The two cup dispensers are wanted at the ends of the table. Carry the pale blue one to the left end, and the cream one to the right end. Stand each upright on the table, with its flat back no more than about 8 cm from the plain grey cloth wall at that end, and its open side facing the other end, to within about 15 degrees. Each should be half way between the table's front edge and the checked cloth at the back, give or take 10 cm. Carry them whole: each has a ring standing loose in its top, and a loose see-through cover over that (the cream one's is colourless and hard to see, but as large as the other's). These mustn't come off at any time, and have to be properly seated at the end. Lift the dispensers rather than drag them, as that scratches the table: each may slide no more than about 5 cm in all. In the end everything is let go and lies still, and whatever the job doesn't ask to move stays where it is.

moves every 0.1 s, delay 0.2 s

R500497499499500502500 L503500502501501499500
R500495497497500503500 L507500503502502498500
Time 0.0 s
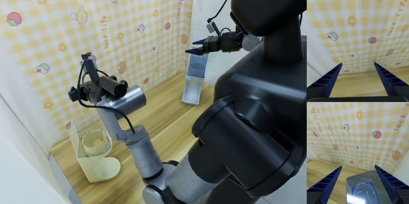C543 R546612477415529545547503588104e649620409 L438609395441526576579500561104e512632308

R501488494494501507500 L515500507503504494500e492497487
R501482491491501510500 L522500510505506492500e489496483
R502478488489501512500 L528500512506507491500
R502476487488501513500 L531501514507508489500
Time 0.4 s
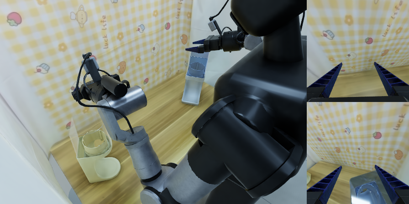C543 R546606474412523542547518587104e648621407 L445609399449527582583489555104e511632305

R503478486487500513500 L533501514506508488500e497499490
R503480485486500512500 L532502511506508487500e495498486
R504483485485500511500 L534504509505508488500
R503485483485499511500 L534506506504507486500
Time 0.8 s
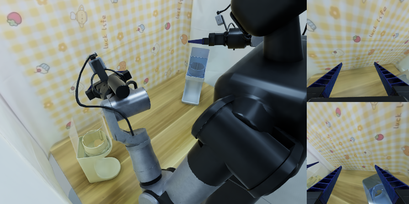C543 R547598468409516539542542581104e648622405 L457609404463526589585471544104e511632302

R504488483484498510500 L536507505503507485500e501500491
R504491483484498509500 L533508504503506485500e499499487
R505494484484498507500 L534510501501506484500
R505497482483497506500 L534511499500506483500
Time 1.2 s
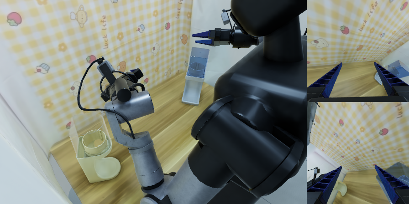C543 R548592461406510533531565569104e648623402 L472612407477528593580451534104e512632299

R505500483482497506495 L533512497500505483495
R505503483482497505495 L531514495499504483495e505501486
R506507483482498503500 L531515494498503482500e502499483
R506510483481498502500 L530517492497503483500
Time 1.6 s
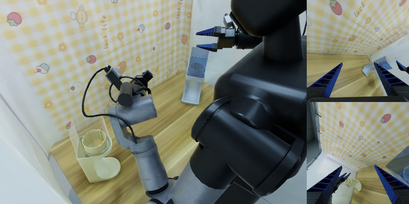C543 R549592453404509525521584550099e649624398 L486617406492532595567431529099e515633296

R506513483481498500500 L529519489496502482500
R507516484481499499500 L528519488495501482500
R507519484481499499500 L526520487494500482500e507499484
R507521485481500498500 L524520486493499482500e506498481
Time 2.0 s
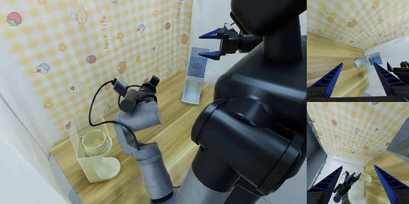C543 R552597446403515519519595525099e652623393 L498625401504538593547418531099e519634290

R508525486481501496500 L521522483492497483500
R509526486481501495500 L520522482492496483500
R509528487482502495495 L517522482492495484500
R510529489482503494495 L515522481492495484500e510496480
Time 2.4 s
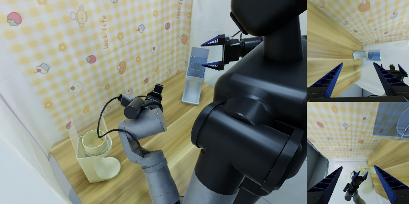C543 R555607440404524515524597497099e655621387 L507634395511546588523412542099e523633284

R511531490482505494500 L512523480492493484495e509495478
R512532492483506493500 L510524479491492485495
R512532493483506493500 L507522479491491486500
R513531494483507493500 L505521479491490487500
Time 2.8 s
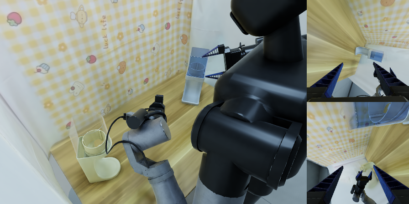C543 R560619436408536514531590470095e658619380 L512643386514553584497416554095e529633278

R514531496483509493500 L502521479491489487500
R514531497485509493500 L500521479492488487500e511493482
R514530499485510493500 L498520479492487488500e510491481
R514529500485511493500e508490491 L498520478491487489500
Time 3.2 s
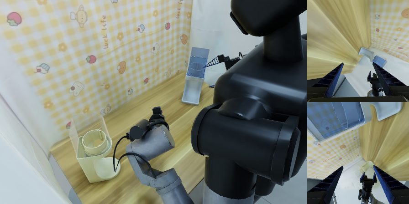C543 R565632435414549515534577446095e660616375 L513652378512561579471426561095e536631273

R514528501486512493495e508490491 L495518479492486490500
R515527502487513494495 L493517479493486490500
R514525503488513495500 L492517479494485490500e512491487
R514524504488514495500 L491517479494484490500e510491486
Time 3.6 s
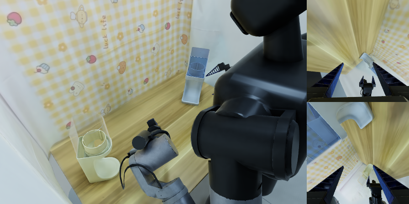C543 R571644436422560518530560426090e662614371 L511659369507568573448440561095e542628267

R514522506488515496500 L491517478494485490495
R513521507488515496500e503496497 L488515479495484491495
R512520508489515497500e504496499 L487514479495483492500
R512519508490515497500 L486513480495483492500e508493491
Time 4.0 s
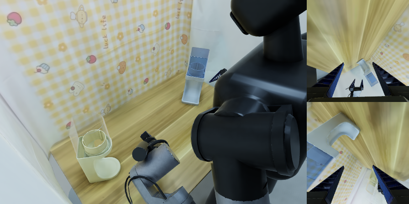C543 R578654439432570523512542410090e661614368 L506667360499574568425455549090e547625263

R511518510490516498500 L485512481496482492500e504492490
R510516511490516499500 L485512480496483492500
R509515513491517500500e498502502 L484511481497483492500
R508514515492517500500e500502503 L482509482498482493500
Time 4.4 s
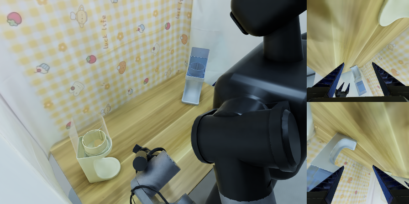C543 R583662444441575528490528405090e660614368 L500671352492578562410467529090e551623262

R507513515492516501495 L482509482499482493500e504494494
R505511518492517502495 L481508482499482494500e500494491
R504511520493518503500 L480508483499482494500
R503509523494518503500e495507509 L479507485500481494500
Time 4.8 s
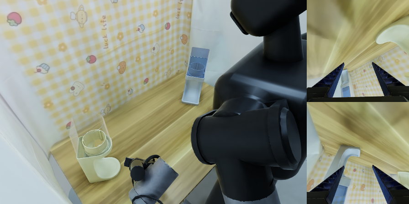C543 R586666450447578533468517407086e659616369 L493674346484580558403476507090e553623261

R503507526494518504500e497505513 L477505486501481494495e498499499
R501506527495516504500 L476504486501482495495e494498495
R500506528496516505500 L475504486501482496500
R500504529497516505500 L474503489502482496500
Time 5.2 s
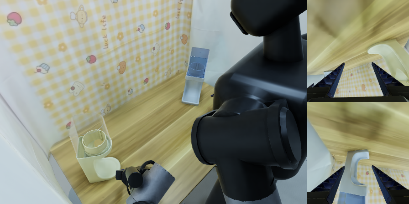C543 R587670462453578540441506419085e654621373 L482676339474581553404485476086e553623262

R500503523498513504500e497504512 L472502490503482496500e493504502
R499502517498510504500e503499511 L470501490503481497500e489502499
R500503507499504501500 L469501491503482498500
R499501502 L472500494504485498500
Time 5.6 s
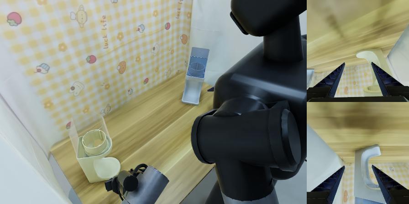C543 R587671470456577545428500430085e651624376 L472677335466581548412491453086e552625264

L481499496503490499500
Re510493505 L484499497503491499500e490498494
Re512492506 L484500498503491499500e488497492
R501501499 L486501497501494500500
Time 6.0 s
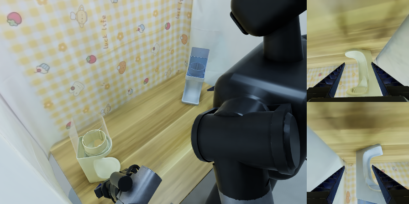C543 R587671471455577546428499431085e652623377 L462676333459579546423496437086e549626266

L489500499501495500500
L491499498501495500500
L493500499502496499500e493497494
Re508494504 L493500499501496499500e491495491
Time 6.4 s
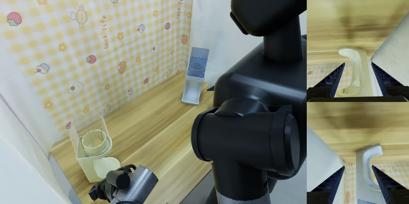C543 R587672470456577545428500431085e654622378 L457676332455578544428497431086e546626265

Re508494504 L494501498500497500500
L494501499501497500500
L494501499501497500500
L497500500e496498497
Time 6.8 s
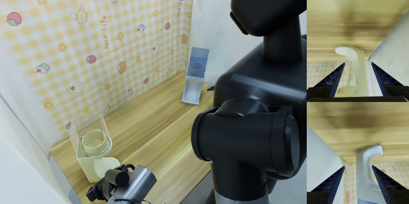C543 R587672470456577546428500431085e655621379 L454676332453578543431499427086e544626263

Le496497495
hold
hold
hold
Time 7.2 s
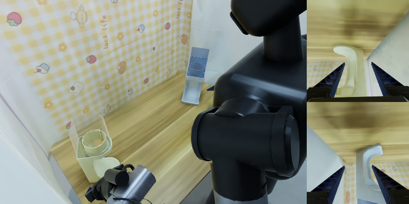C543 R587672470456577545428500431085e656621379 L454676332453577542433499426086e543626263

hold
L497500502500501500495
L495501504500501499495
L489502509500503499492
L484503513499504499494
R497502502 L481505515499504499493
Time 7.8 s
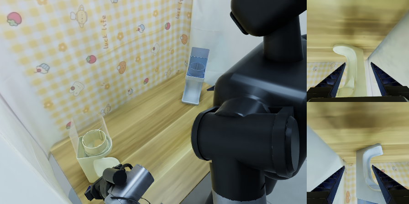C543 R587672470456577546428500431085e656621380 L451676334454578543431500428079e539626264

R494504504500499500500 L482507517500504499495
R486509509499497500491e495505518 L485509515500503499495
R480513512499495499491 L488509514
R476514514499495499490 L491508511
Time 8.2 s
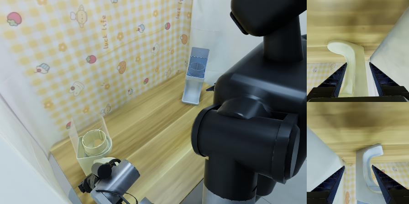C543 R585674472455578544429500429082e654622383 L444679340457578545427500432071e529628267

R478514514499496499494 L493506508499501500500
R486509509499497500500 L496503504
R489507508499497500500 L499501502
R488506509500497500500 L501501500500501500500
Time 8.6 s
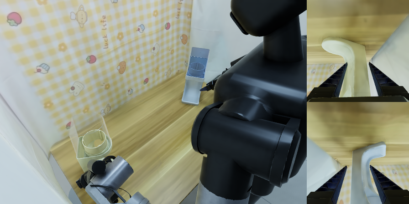C543 R576679477454579540434499425072e650624393 L441681343458579545426499432070e525628270

R487505509500497500500 L502501501
R490505507500497500495 L503501501500502500491
R492503506500497500495 L504500501500503500491
R493503505 L504500501500502500495
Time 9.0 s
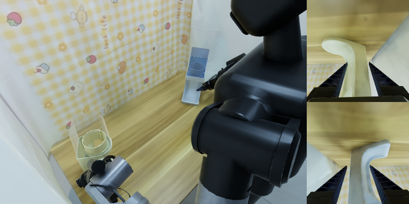C543 R572681480452579539437500423070e648625397 L442681344458579546425499434066e525628270

R496501503e493503502 L503500501
R498500501500499500494 L505499502500502499493
R500500501500500500494 L507499503500503499493
L505500503
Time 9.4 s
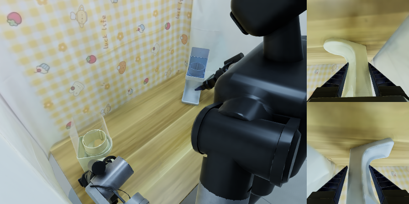C543 R571682481452579537438500421065e646625399 L443681344460579547424499435059e525628269

R500499501500499500489 L505500503500503500495
R500499501500499500489 L505499503501504500495
R501499501500499500494 L504499502
Le503502503
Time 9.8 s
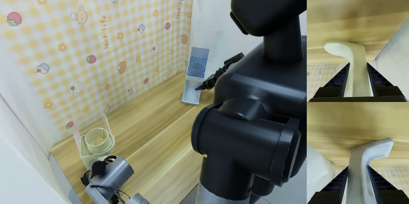C543 R571681482451579537439500421052e646625399 L445681345462579549421499439052e525628268

Le503503504
hold
hold
hold
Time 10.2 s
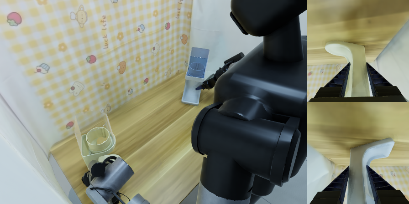C543 R571681482451579537439499421052e646625399 L446681345462579549420500439051e526628268

L497500503
L495500505500501500500
L497501503
R500500500500500500460 L499501500499501500460
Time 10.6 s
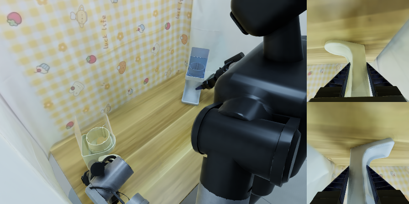C543 R571681482451579537439499420052e646625399 L445681346462578550420500440051e525628269

R500500500500500500460 L500501499499501500460
R500500500500500500462 L500501500500500500460
R500500500500500500462 L500502499500500500460
R499500500500500500462 L500502499500500500460
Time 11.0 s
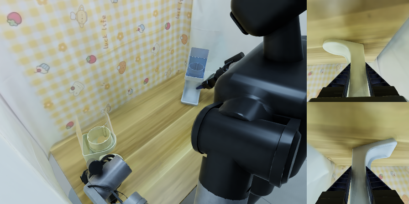C543 R571681482451579537439500420038e646625399 L444680346463578550420499440043e524628269

R499498500 L500499499
R500496500 L500497499
R500492500 L500493499
R500489501 L499490500
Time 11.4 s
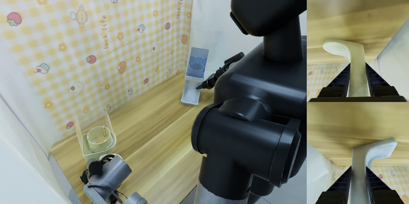C543 R571681481451579536440499420038e646625400 L445680346463579549420500441043e524628269

R499491503 L498492500
R499495503 L498494502
R499497502 L498496502
R499497502 L498496502
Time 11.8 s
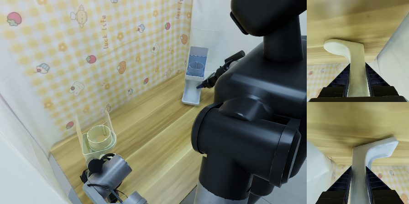C543 R571679481451580536440499420038e647625400 L445679346463579549420499441042e524627268

R499497502 L498496501
R499497502 L498496501
R499498502 L499497502
R499498501 L500498501
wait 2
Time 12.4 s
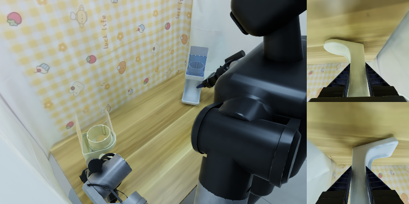C543 R571678482451579537439499420038e647625400 L444678346463579549420499441042e524627268

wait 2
R497500499 L502500502500501500490
R495499497500498500490 L505499504500502500490
R487499491500495500490 L511498508500505500490
R481499488500493500490 L516498511499508499490
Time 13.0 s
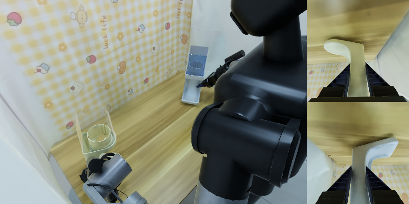C543 R569678481450579536440500420038e646625401 L446677347464578550418499442042e523627268

R474498484499491500490 L522497515499511499490
R471497482499489499490 L526495518500512500490
R469496480500488500490 L528496519500512500490
R469496480500489500490 L528497518500513500490
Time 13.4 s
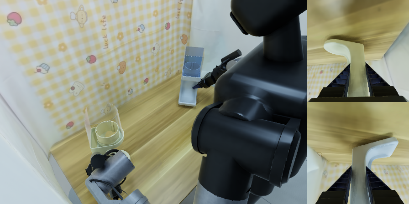C543 R560677476447579530450499414038e644625403 L453676353471579554412500453042e523627267

R470498480500489500490 L528498519500513500490e501503504
R469498481500488500490 L528499519500513500490e501504507
R470501480499488499490e482505508 L529499521500513500490
R470501480500489499490e480506507 L528499521500513500490
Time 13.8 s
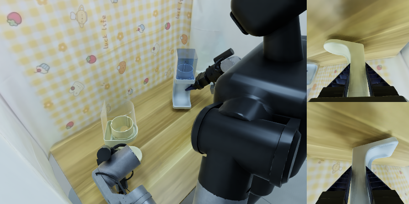C543 R548675469442579522464500407038e640626407 L465675360482579559404500471042e522627268

R469501480499489500490 L529499520500513500490
R469502480499488500490 L529500519500513500490
R470502481500489500490 L529500520500513500490
R470502480500489500490 L528500520500513500490
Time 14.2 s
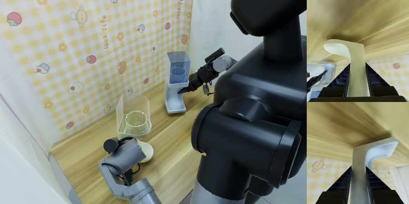C543 R534675461439579511481500402038e632627412 L478675369494579561400499491042e520628271

R469502478499489500490 L529501520500513500490
R469502478499489499490 L529502519500513500490e497506515
R470502479499488499490 L529503518500513499490e497506517
R470502479499488500490 L529502519500513499490
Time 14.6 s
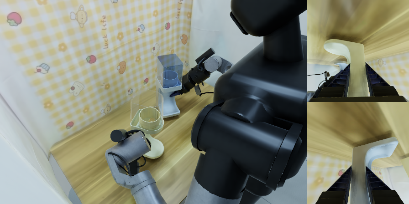C543 R523675454439579503495500400038e624627415 L488675376504579562400499508042e518629274

R470503479499489500490e472501504 L528503519499513500490
R470503478499489500490e470500503 L529503520500513500490
R469503479500489500490 L529503519500513500490
R470503480500488499490 L529504518500512499490
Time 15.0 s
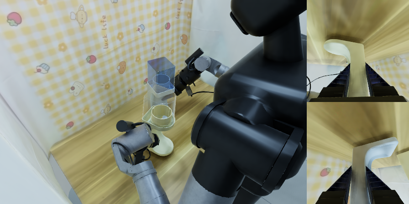C543 R511675447439579493511500401038e613626419 L500676384515579560403499526042e515630281

R470503478499488499490 L523505515500510499490
R470503479499489499490 L519507512499508499490
R473504480499490499490 L512508507499505500490e503504512
R477503483499491500490 L507507504e505503507
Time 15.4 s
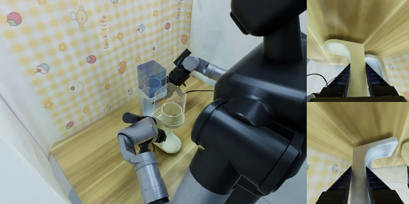C543 R498676440441579484527500404038e602624421 L509678390524579557408499540042e514631287

R483504486499493500490 L503507501500501499490
R486504488500495500490 L502506500
R489505490500495499490 L502504500
R490505491499496499490 L503503500
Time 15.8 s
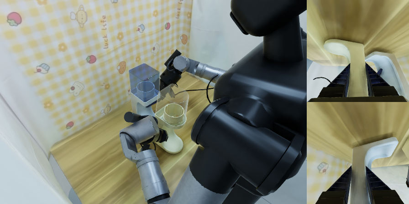C543 R490677435443579478537500407038e592620422 L510680391525579556409499542042e514632289

R492503492499497500490 L503504500
R495505492 L502503500
R497506494500498500490 L502503499
R497507494e496495504 L502503499
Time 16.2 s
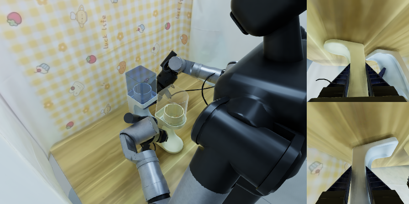C543 R487678433443579476540500408038e588619423 L510680392526578557409499542042e514632289

R498504495e497495505 L502503499
R501506498 L502503499
R501506498 L501503498
R500504497 L501502498
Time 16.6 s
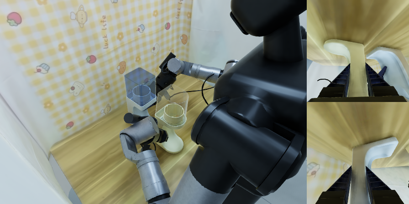C543 R486680432444579475540500409038e588618423 L511680392526578557409499542042e514632289

R501503496 L501502498
R501503496 L500502498
R501503496 L500502499
R501503496
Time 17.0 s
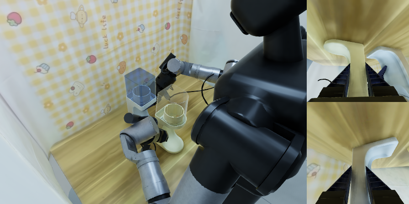C543 R486680433443579475540500408038e587618423 L511681392526578557409500542042e514632289

R502503496
R502503497
R502503497
R502502498
R502502498
R501502499
R501502499
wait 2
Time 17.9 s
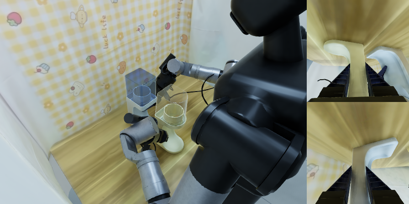C543 R486681432444579475541500409038e587618423 L511681392526578557409500542042e514632289

hold
R501501500500499499537 L500500499499500500533
R501501500500499499537 L500500499499500500533
R499499501500500500531 L500499501500500500527
R497496502500500501511 L499498502501500500507
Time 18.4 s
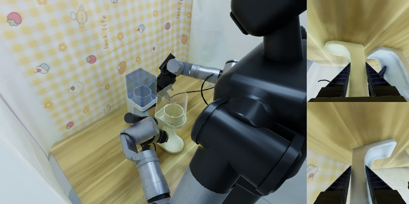C543 R487682431445580474542499409063e587618423 L511681391526579555410500543067e514632289

R497496502 L499498501
R499498502 L499498501
R500499502
hold
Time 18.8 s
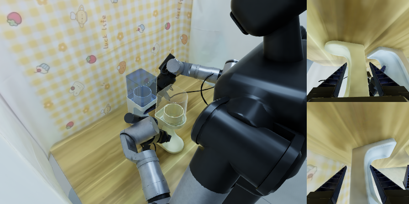C543 R486681431445579474542499409073e587618423 L511681392526579556410500543073e514632289

R503499503 L499499497
R506499504 L497498493500501500500
R515498507500499500500 L493498485500503500500
R522497509500497500500 L490496480500505500500
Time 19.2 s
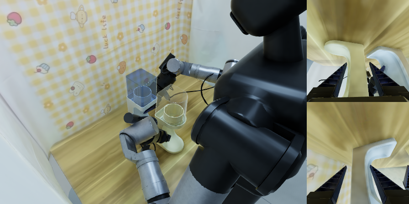C543 R488680432444579474542500409073e589618424 L510680390527579556410500544073e513631287

R527496509500496500500 L486496478500505501500
R529496506500496500500 L484495479500505501500
R530496498500495500506 L481497489500504500500
R529496490499494500506 L478498501500503500500
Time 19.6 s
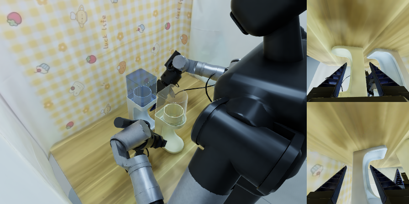C543 R497679435445579471546500411073e595619426 L506678382531579554414499550073e509629285

R527497481499493500509 L475498513500501500508
R526498478500492500506 L474499520500500499508
R526497475500492501509 L474499524501500499509
R526498474499492501506 L475499524501499500505
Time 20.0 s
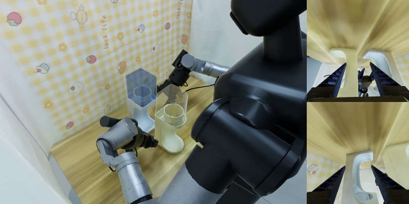C543 R508677429448578465555499416084e605621426 L496678385532578553415500552080e503626289

R527498474499491500509 L475499524501499500507e489496531
R527498475500492500506 L475499525501500499505
R525498476500492500508 L474500524500500499506
R524499476499492500506 L475499524
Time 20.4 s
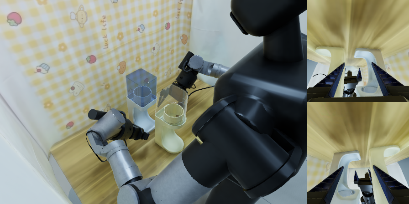C543 R518675419451577459564500423095e614623424 L485677395532577554415499552089e497624301

R519499482500494500506 L476499524501499499507
R514500487500496500500 L479499521501499499505
R509500492 L486500514
R505501496 L489500512
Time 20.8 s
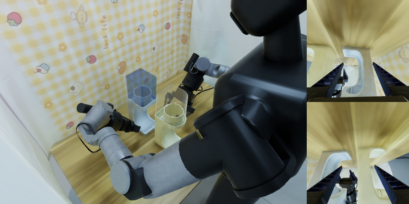C543 R526675412454577455570500429103e620624422 L474677405533577555415499552097e491618314

R502501498 L489500511
R502501499 L490499511
R502501499 L493500509
R502501499 L495501507
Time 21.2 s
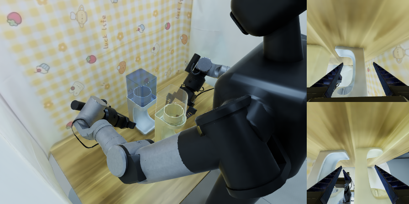C543 R526675411454577455570500429103e621624422 L470677409533577555414499552097e489613321

L496500506501500499506
L496500506501500499506
L496500505
L496500506
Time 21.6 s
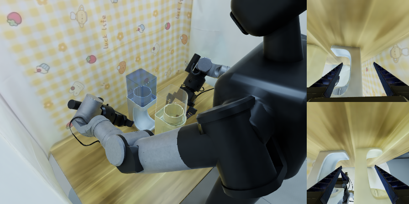C543 R527675411455577455571500429103e621624422 L468677411533576555415499552102e488609326

L497500505
L499500503
hold
hold
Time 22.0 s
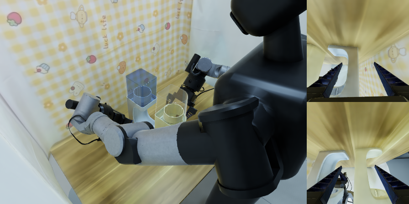C543 R527675411455577455571500429103e621624422 L466677412533576555414500552102e487606329

hold
hold
hold
hold
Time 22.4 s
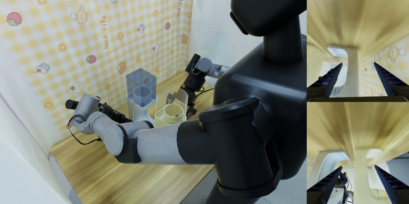C543 R527675411455577455571500429103e621624422 L466677413533576556414500552102e487606330

hold
R499500497 L503500501
R498501495499500501500 L506500502501501499500
R494503490498502502490 L512501505502502499491
R491504486497504502490 L516501507502502498491
R488506483497506502485 L518502512502499498485
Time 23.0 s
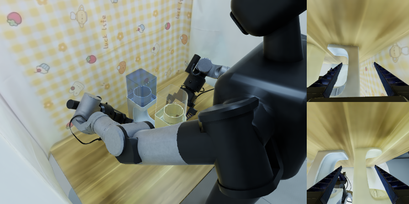C543 R526675409453576454570500429099e622625420 L469677414535575556415500553099e488608330

R485507483498508503490 L518504515502496499489
R485507484498510502488 L515506515502494500488
R486506488499510501493 L511507515501491500493
R491502493500506501500 L506504508500495500500
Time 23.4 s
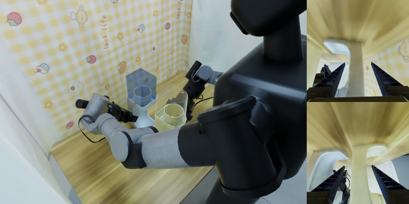C543 R520679402446573459560499420080e622629413 L476678421532572561411500546080e492613328

R493501495500504500500 L505503505500497501500
R492502496500505500500 L502503507500495501500
R494501496499503501460 L504503504500497500460
R498500498499501501460 L501501500500500500460
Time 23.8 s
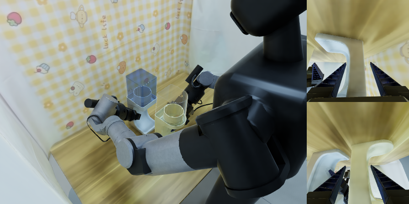C543 R518680400443573462555500416071e623630409 L478679424527572564408500540071e495617326

R498499501500501500460 L499501499500500500460
R498499501500501500460 L499501499499500500460
R498500501500500500460 L499501499499500500460
R498500501500500500460 L499501499500500500460
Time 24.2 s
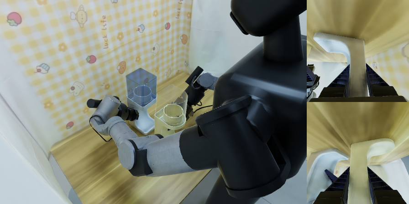C543 R517680400443573462554499416043e623631408 L478679424527572564408500540040e496617326

R499500501500501500460 L499501499500500500460
R500495501 L500496499
R500490501 L500491499
R499484500 L500484501
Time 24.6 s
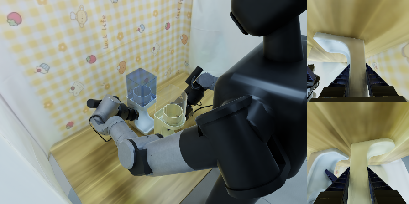C543 R517680400443573463554499416043e623631409 L478679424527573563408500540040e495617326

R498481501 L500480503
R498486501 L500486502
R498493501 L500494502e496498496
R499497500 L500498501
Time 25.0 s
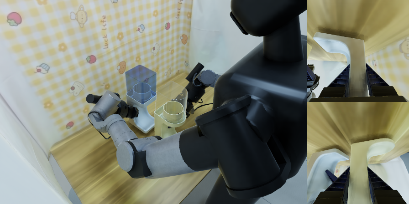C543 R517675400443573463554499416043e623630409 L478674424527573563408500540040e495617325

R499498501 L500497502
R499498501 L500496502
R499497500 L500496502
R499498500 L501497502
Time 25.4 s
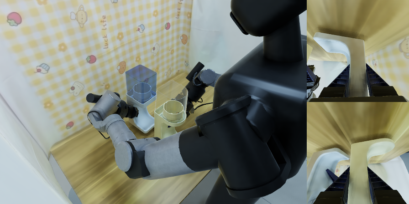C543 R517675400443573463554499416043e623630410 L477675423527573563408500540040e494617324

L500498502
hold
hold
hold
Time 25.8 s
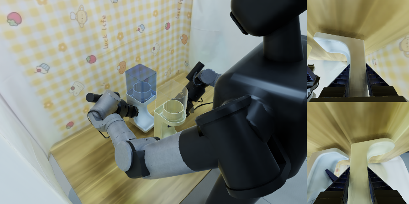C543 R517674400443573463554499416043e623630410 L478674424527572563408500540040e494617323

hold
R502500503500501500490 L499500496500498500490
R504500505500502500490 L498500493500497500490
R509500511500506500490 L495501486500494501490
R513500515500509500490 L492500481500491501490
R519501521501512500490 L489500474500488500490
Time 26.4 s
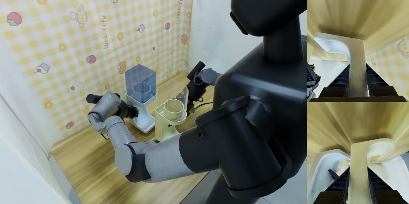C543 R519674402441573465550499414043e626630409 L477674421524572565406500535040e495619318

R522500524500514500490 L488499470500486500490
R524500525500515500490 L488499467500485501490
R523500526500515500490 L488498468501485501490
R523500525500514500490 L488498468501485501490
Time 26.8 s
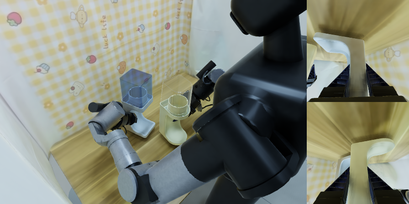C543 R527674412435573477532499405043e635629404 L472674409511573567401500515040e499625305

R523500527501515500490 L487499468500485501490
R524501526500515500490e516497476 L487499468501485501490
R523500525500515500490 L487498468501485501490
R523500526500515500490 L488499467500485500490
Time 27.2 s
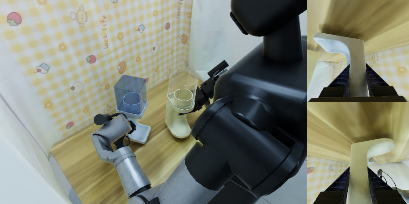C543 R537674423432573491512499401043e644627396 L466674396495573569400500493040e507629291

R523499526500515500490 L488498469501485500490
R524500526500515500490 L487498468501485500490e529507487
R523500525500514501490 L487499468500485500490e530506489
R523500526500515500490 L487499467500484500490
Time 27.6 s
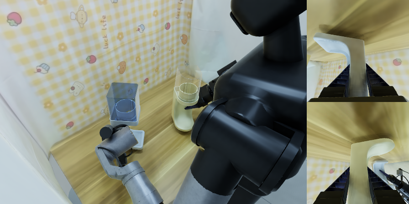C543 R547674436432573508487499401043e649626387 L460674380478573565405500468040e518631282

R523500526500515500490 L488499467500484501490
R523499526500515500490 L488498468500485501490
R524500526500515500490 L488498468501485500490
R523499526501515500490 L486499467501484501490
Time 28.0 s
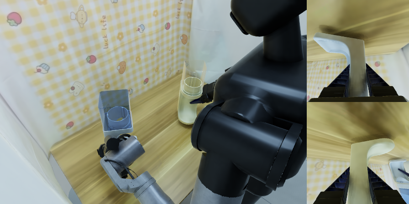C543 R557674447435573522466499406043e650625381 L455674366464573558415500448040e528633278

R524500526500515500490 L487501466500484501490e517497489
R523500526500514500490e502498495 L488500467500485500490e513496489
R524502527501515500490e503498497 L487501467499486501490
R524502526501515500490 L486500467500485501490
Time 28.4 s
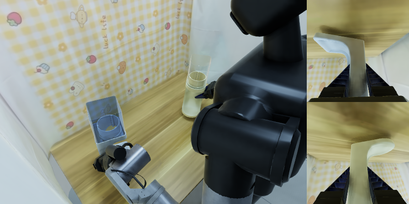C543 R565674457441573534449499414043e650625378 L450675354453573550427500432040e536632276

R524502525500515500490 L487500467500484500490
R524502526500514500490 L487500467500484501490e508496492
R523502526500514500490e498501503 L488501467500485501490e505495489
R524502526500515500490e499501504 L491504472499489501490
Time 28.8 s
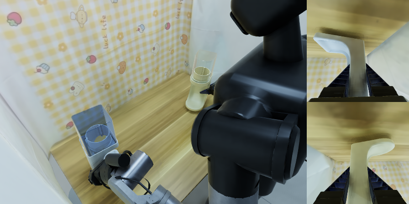C543 R575675467449573546432499427043e649626376 L445675340443573538445500416040e541632275

R523501526501514499490 L491504478500490501490
R521500525500513500490 L494506486500493500490e498497493
R517501520500511500490 L497506492500496500490e493495487
R514501516501509500490e502499507 L499505496
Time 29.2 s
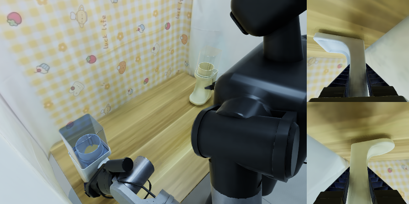C543 R585676478460573556418499443043e647627377 L441677331438573529458500409040e543631273

R510503511500507500490e507497508 L499505497
R509504509500505499490 L499503498
R506504507500504500490 L499503499e494496491
R505502507500503500490 L499502499e493495489
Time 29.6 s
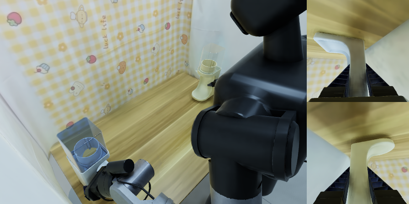C543 R590677484467573560412499453043e646627380 L441679330437573529459500409040e541630270

R505503505500503500490e507496506 L500502498
R504504504e509495506 L501501498
R503507502501501499490 L500501498
R501505501 L500501498
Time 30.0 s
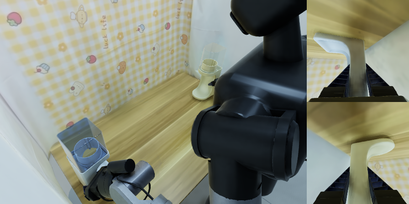C543 R592678486470573561410499456043e647627381 L441679330437572529458500409040e539629268

R499504499e506497504 L500501498e495496493
R498503500e508495505 L500501498e494496492
R501504499
R500502499
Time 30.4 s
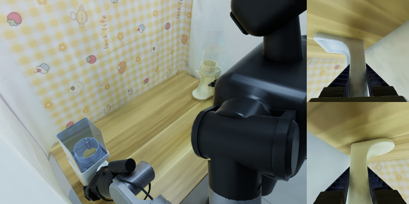C543 R592680486470573562410499457043e648626382 L441679330437572529458500409040e539628267

hold
hold
hold
hold
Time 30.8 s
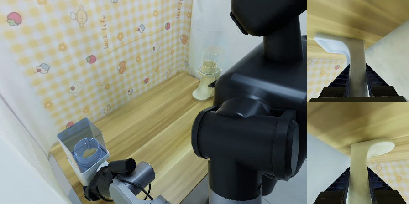C543 R592680486470573562410499457043e649626382 L441679330437572529459500409040e538628267

hold
hold
R501500500500500500528 L501501500500500500531
R501500500500500500528 L501501500500500500531
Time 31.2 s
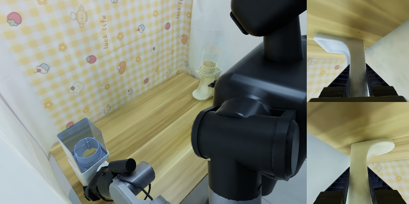C543 R592680486470572562410499457043e649626382 L441679330437572529459500409040e538628266

R500501499499500500523 L500500500500500500526
R500501499499500500505 L500499502500500500506
L500499502
L499498502
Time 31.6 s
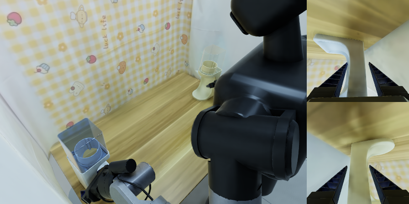C543 R592680486470573562410499457069e649626382 L441680329437573528459499409069e538628266

hold
R502500497 L503498500
R503499494500499500500 L507498498500501500500
R507496485500498500500 L515497493500502500500
R509493479500497499500 L521495491500503500500
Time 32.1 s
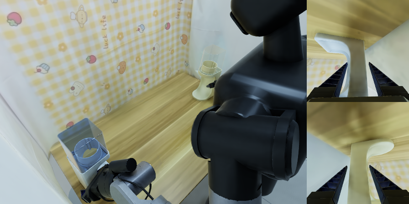C543 R592680485469573561410499457069e650625381 L442679330437572528458500409069e540627265

R510490475 L525492489
R509488475 L524489491
R506492481e513487486 L517491494
R506489482e511487486 L517488494
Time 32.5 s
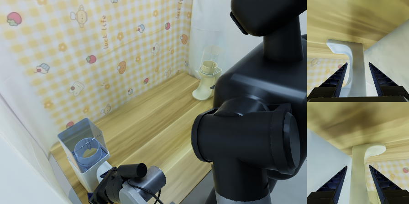C543 R597675475469573561411500455069e655620373 L452675326438572530456500410069e548623260

R505483479500501500500 L520482493500498500500
R506484481 L518484495
R505487487501502500500 L513487497500498500500
R503494493 L507494497e502495495
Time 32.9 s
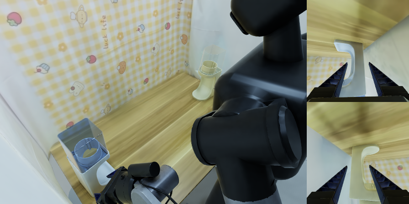C543 R598670468469573561411499455069e658616367 L459670324437572529457500410069e554620258

R501499497e505495502 L502498499e497497495
R500501499e506496505
hold
hold
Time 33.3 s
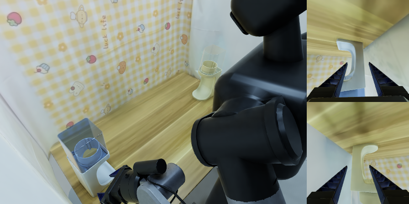C543 R599668467470573562410500457069e659615365 L460668323437572528459500409069e555619257

hold
hold
hold
hold
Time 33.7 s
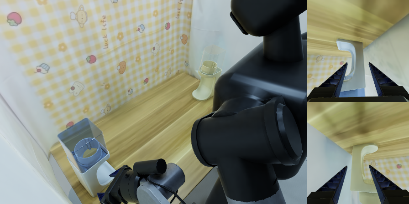C543 R599668467470573562410500456069e659614365 L460668323437572528459500409069e555619257

hold
hold
hold
hold
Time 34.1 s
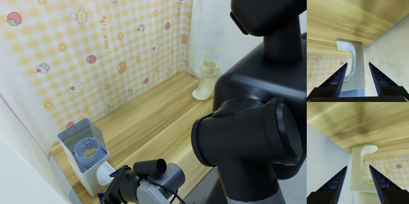C543 R599668467470573562410500456069e659614365 L460668323437572528459500409069e555619257

hold
hold
hold
hold
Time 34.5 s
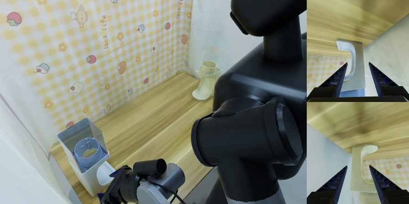C543 R599668467470573562410500457069e659614365 L460668323437572528459500409069e555619257

done
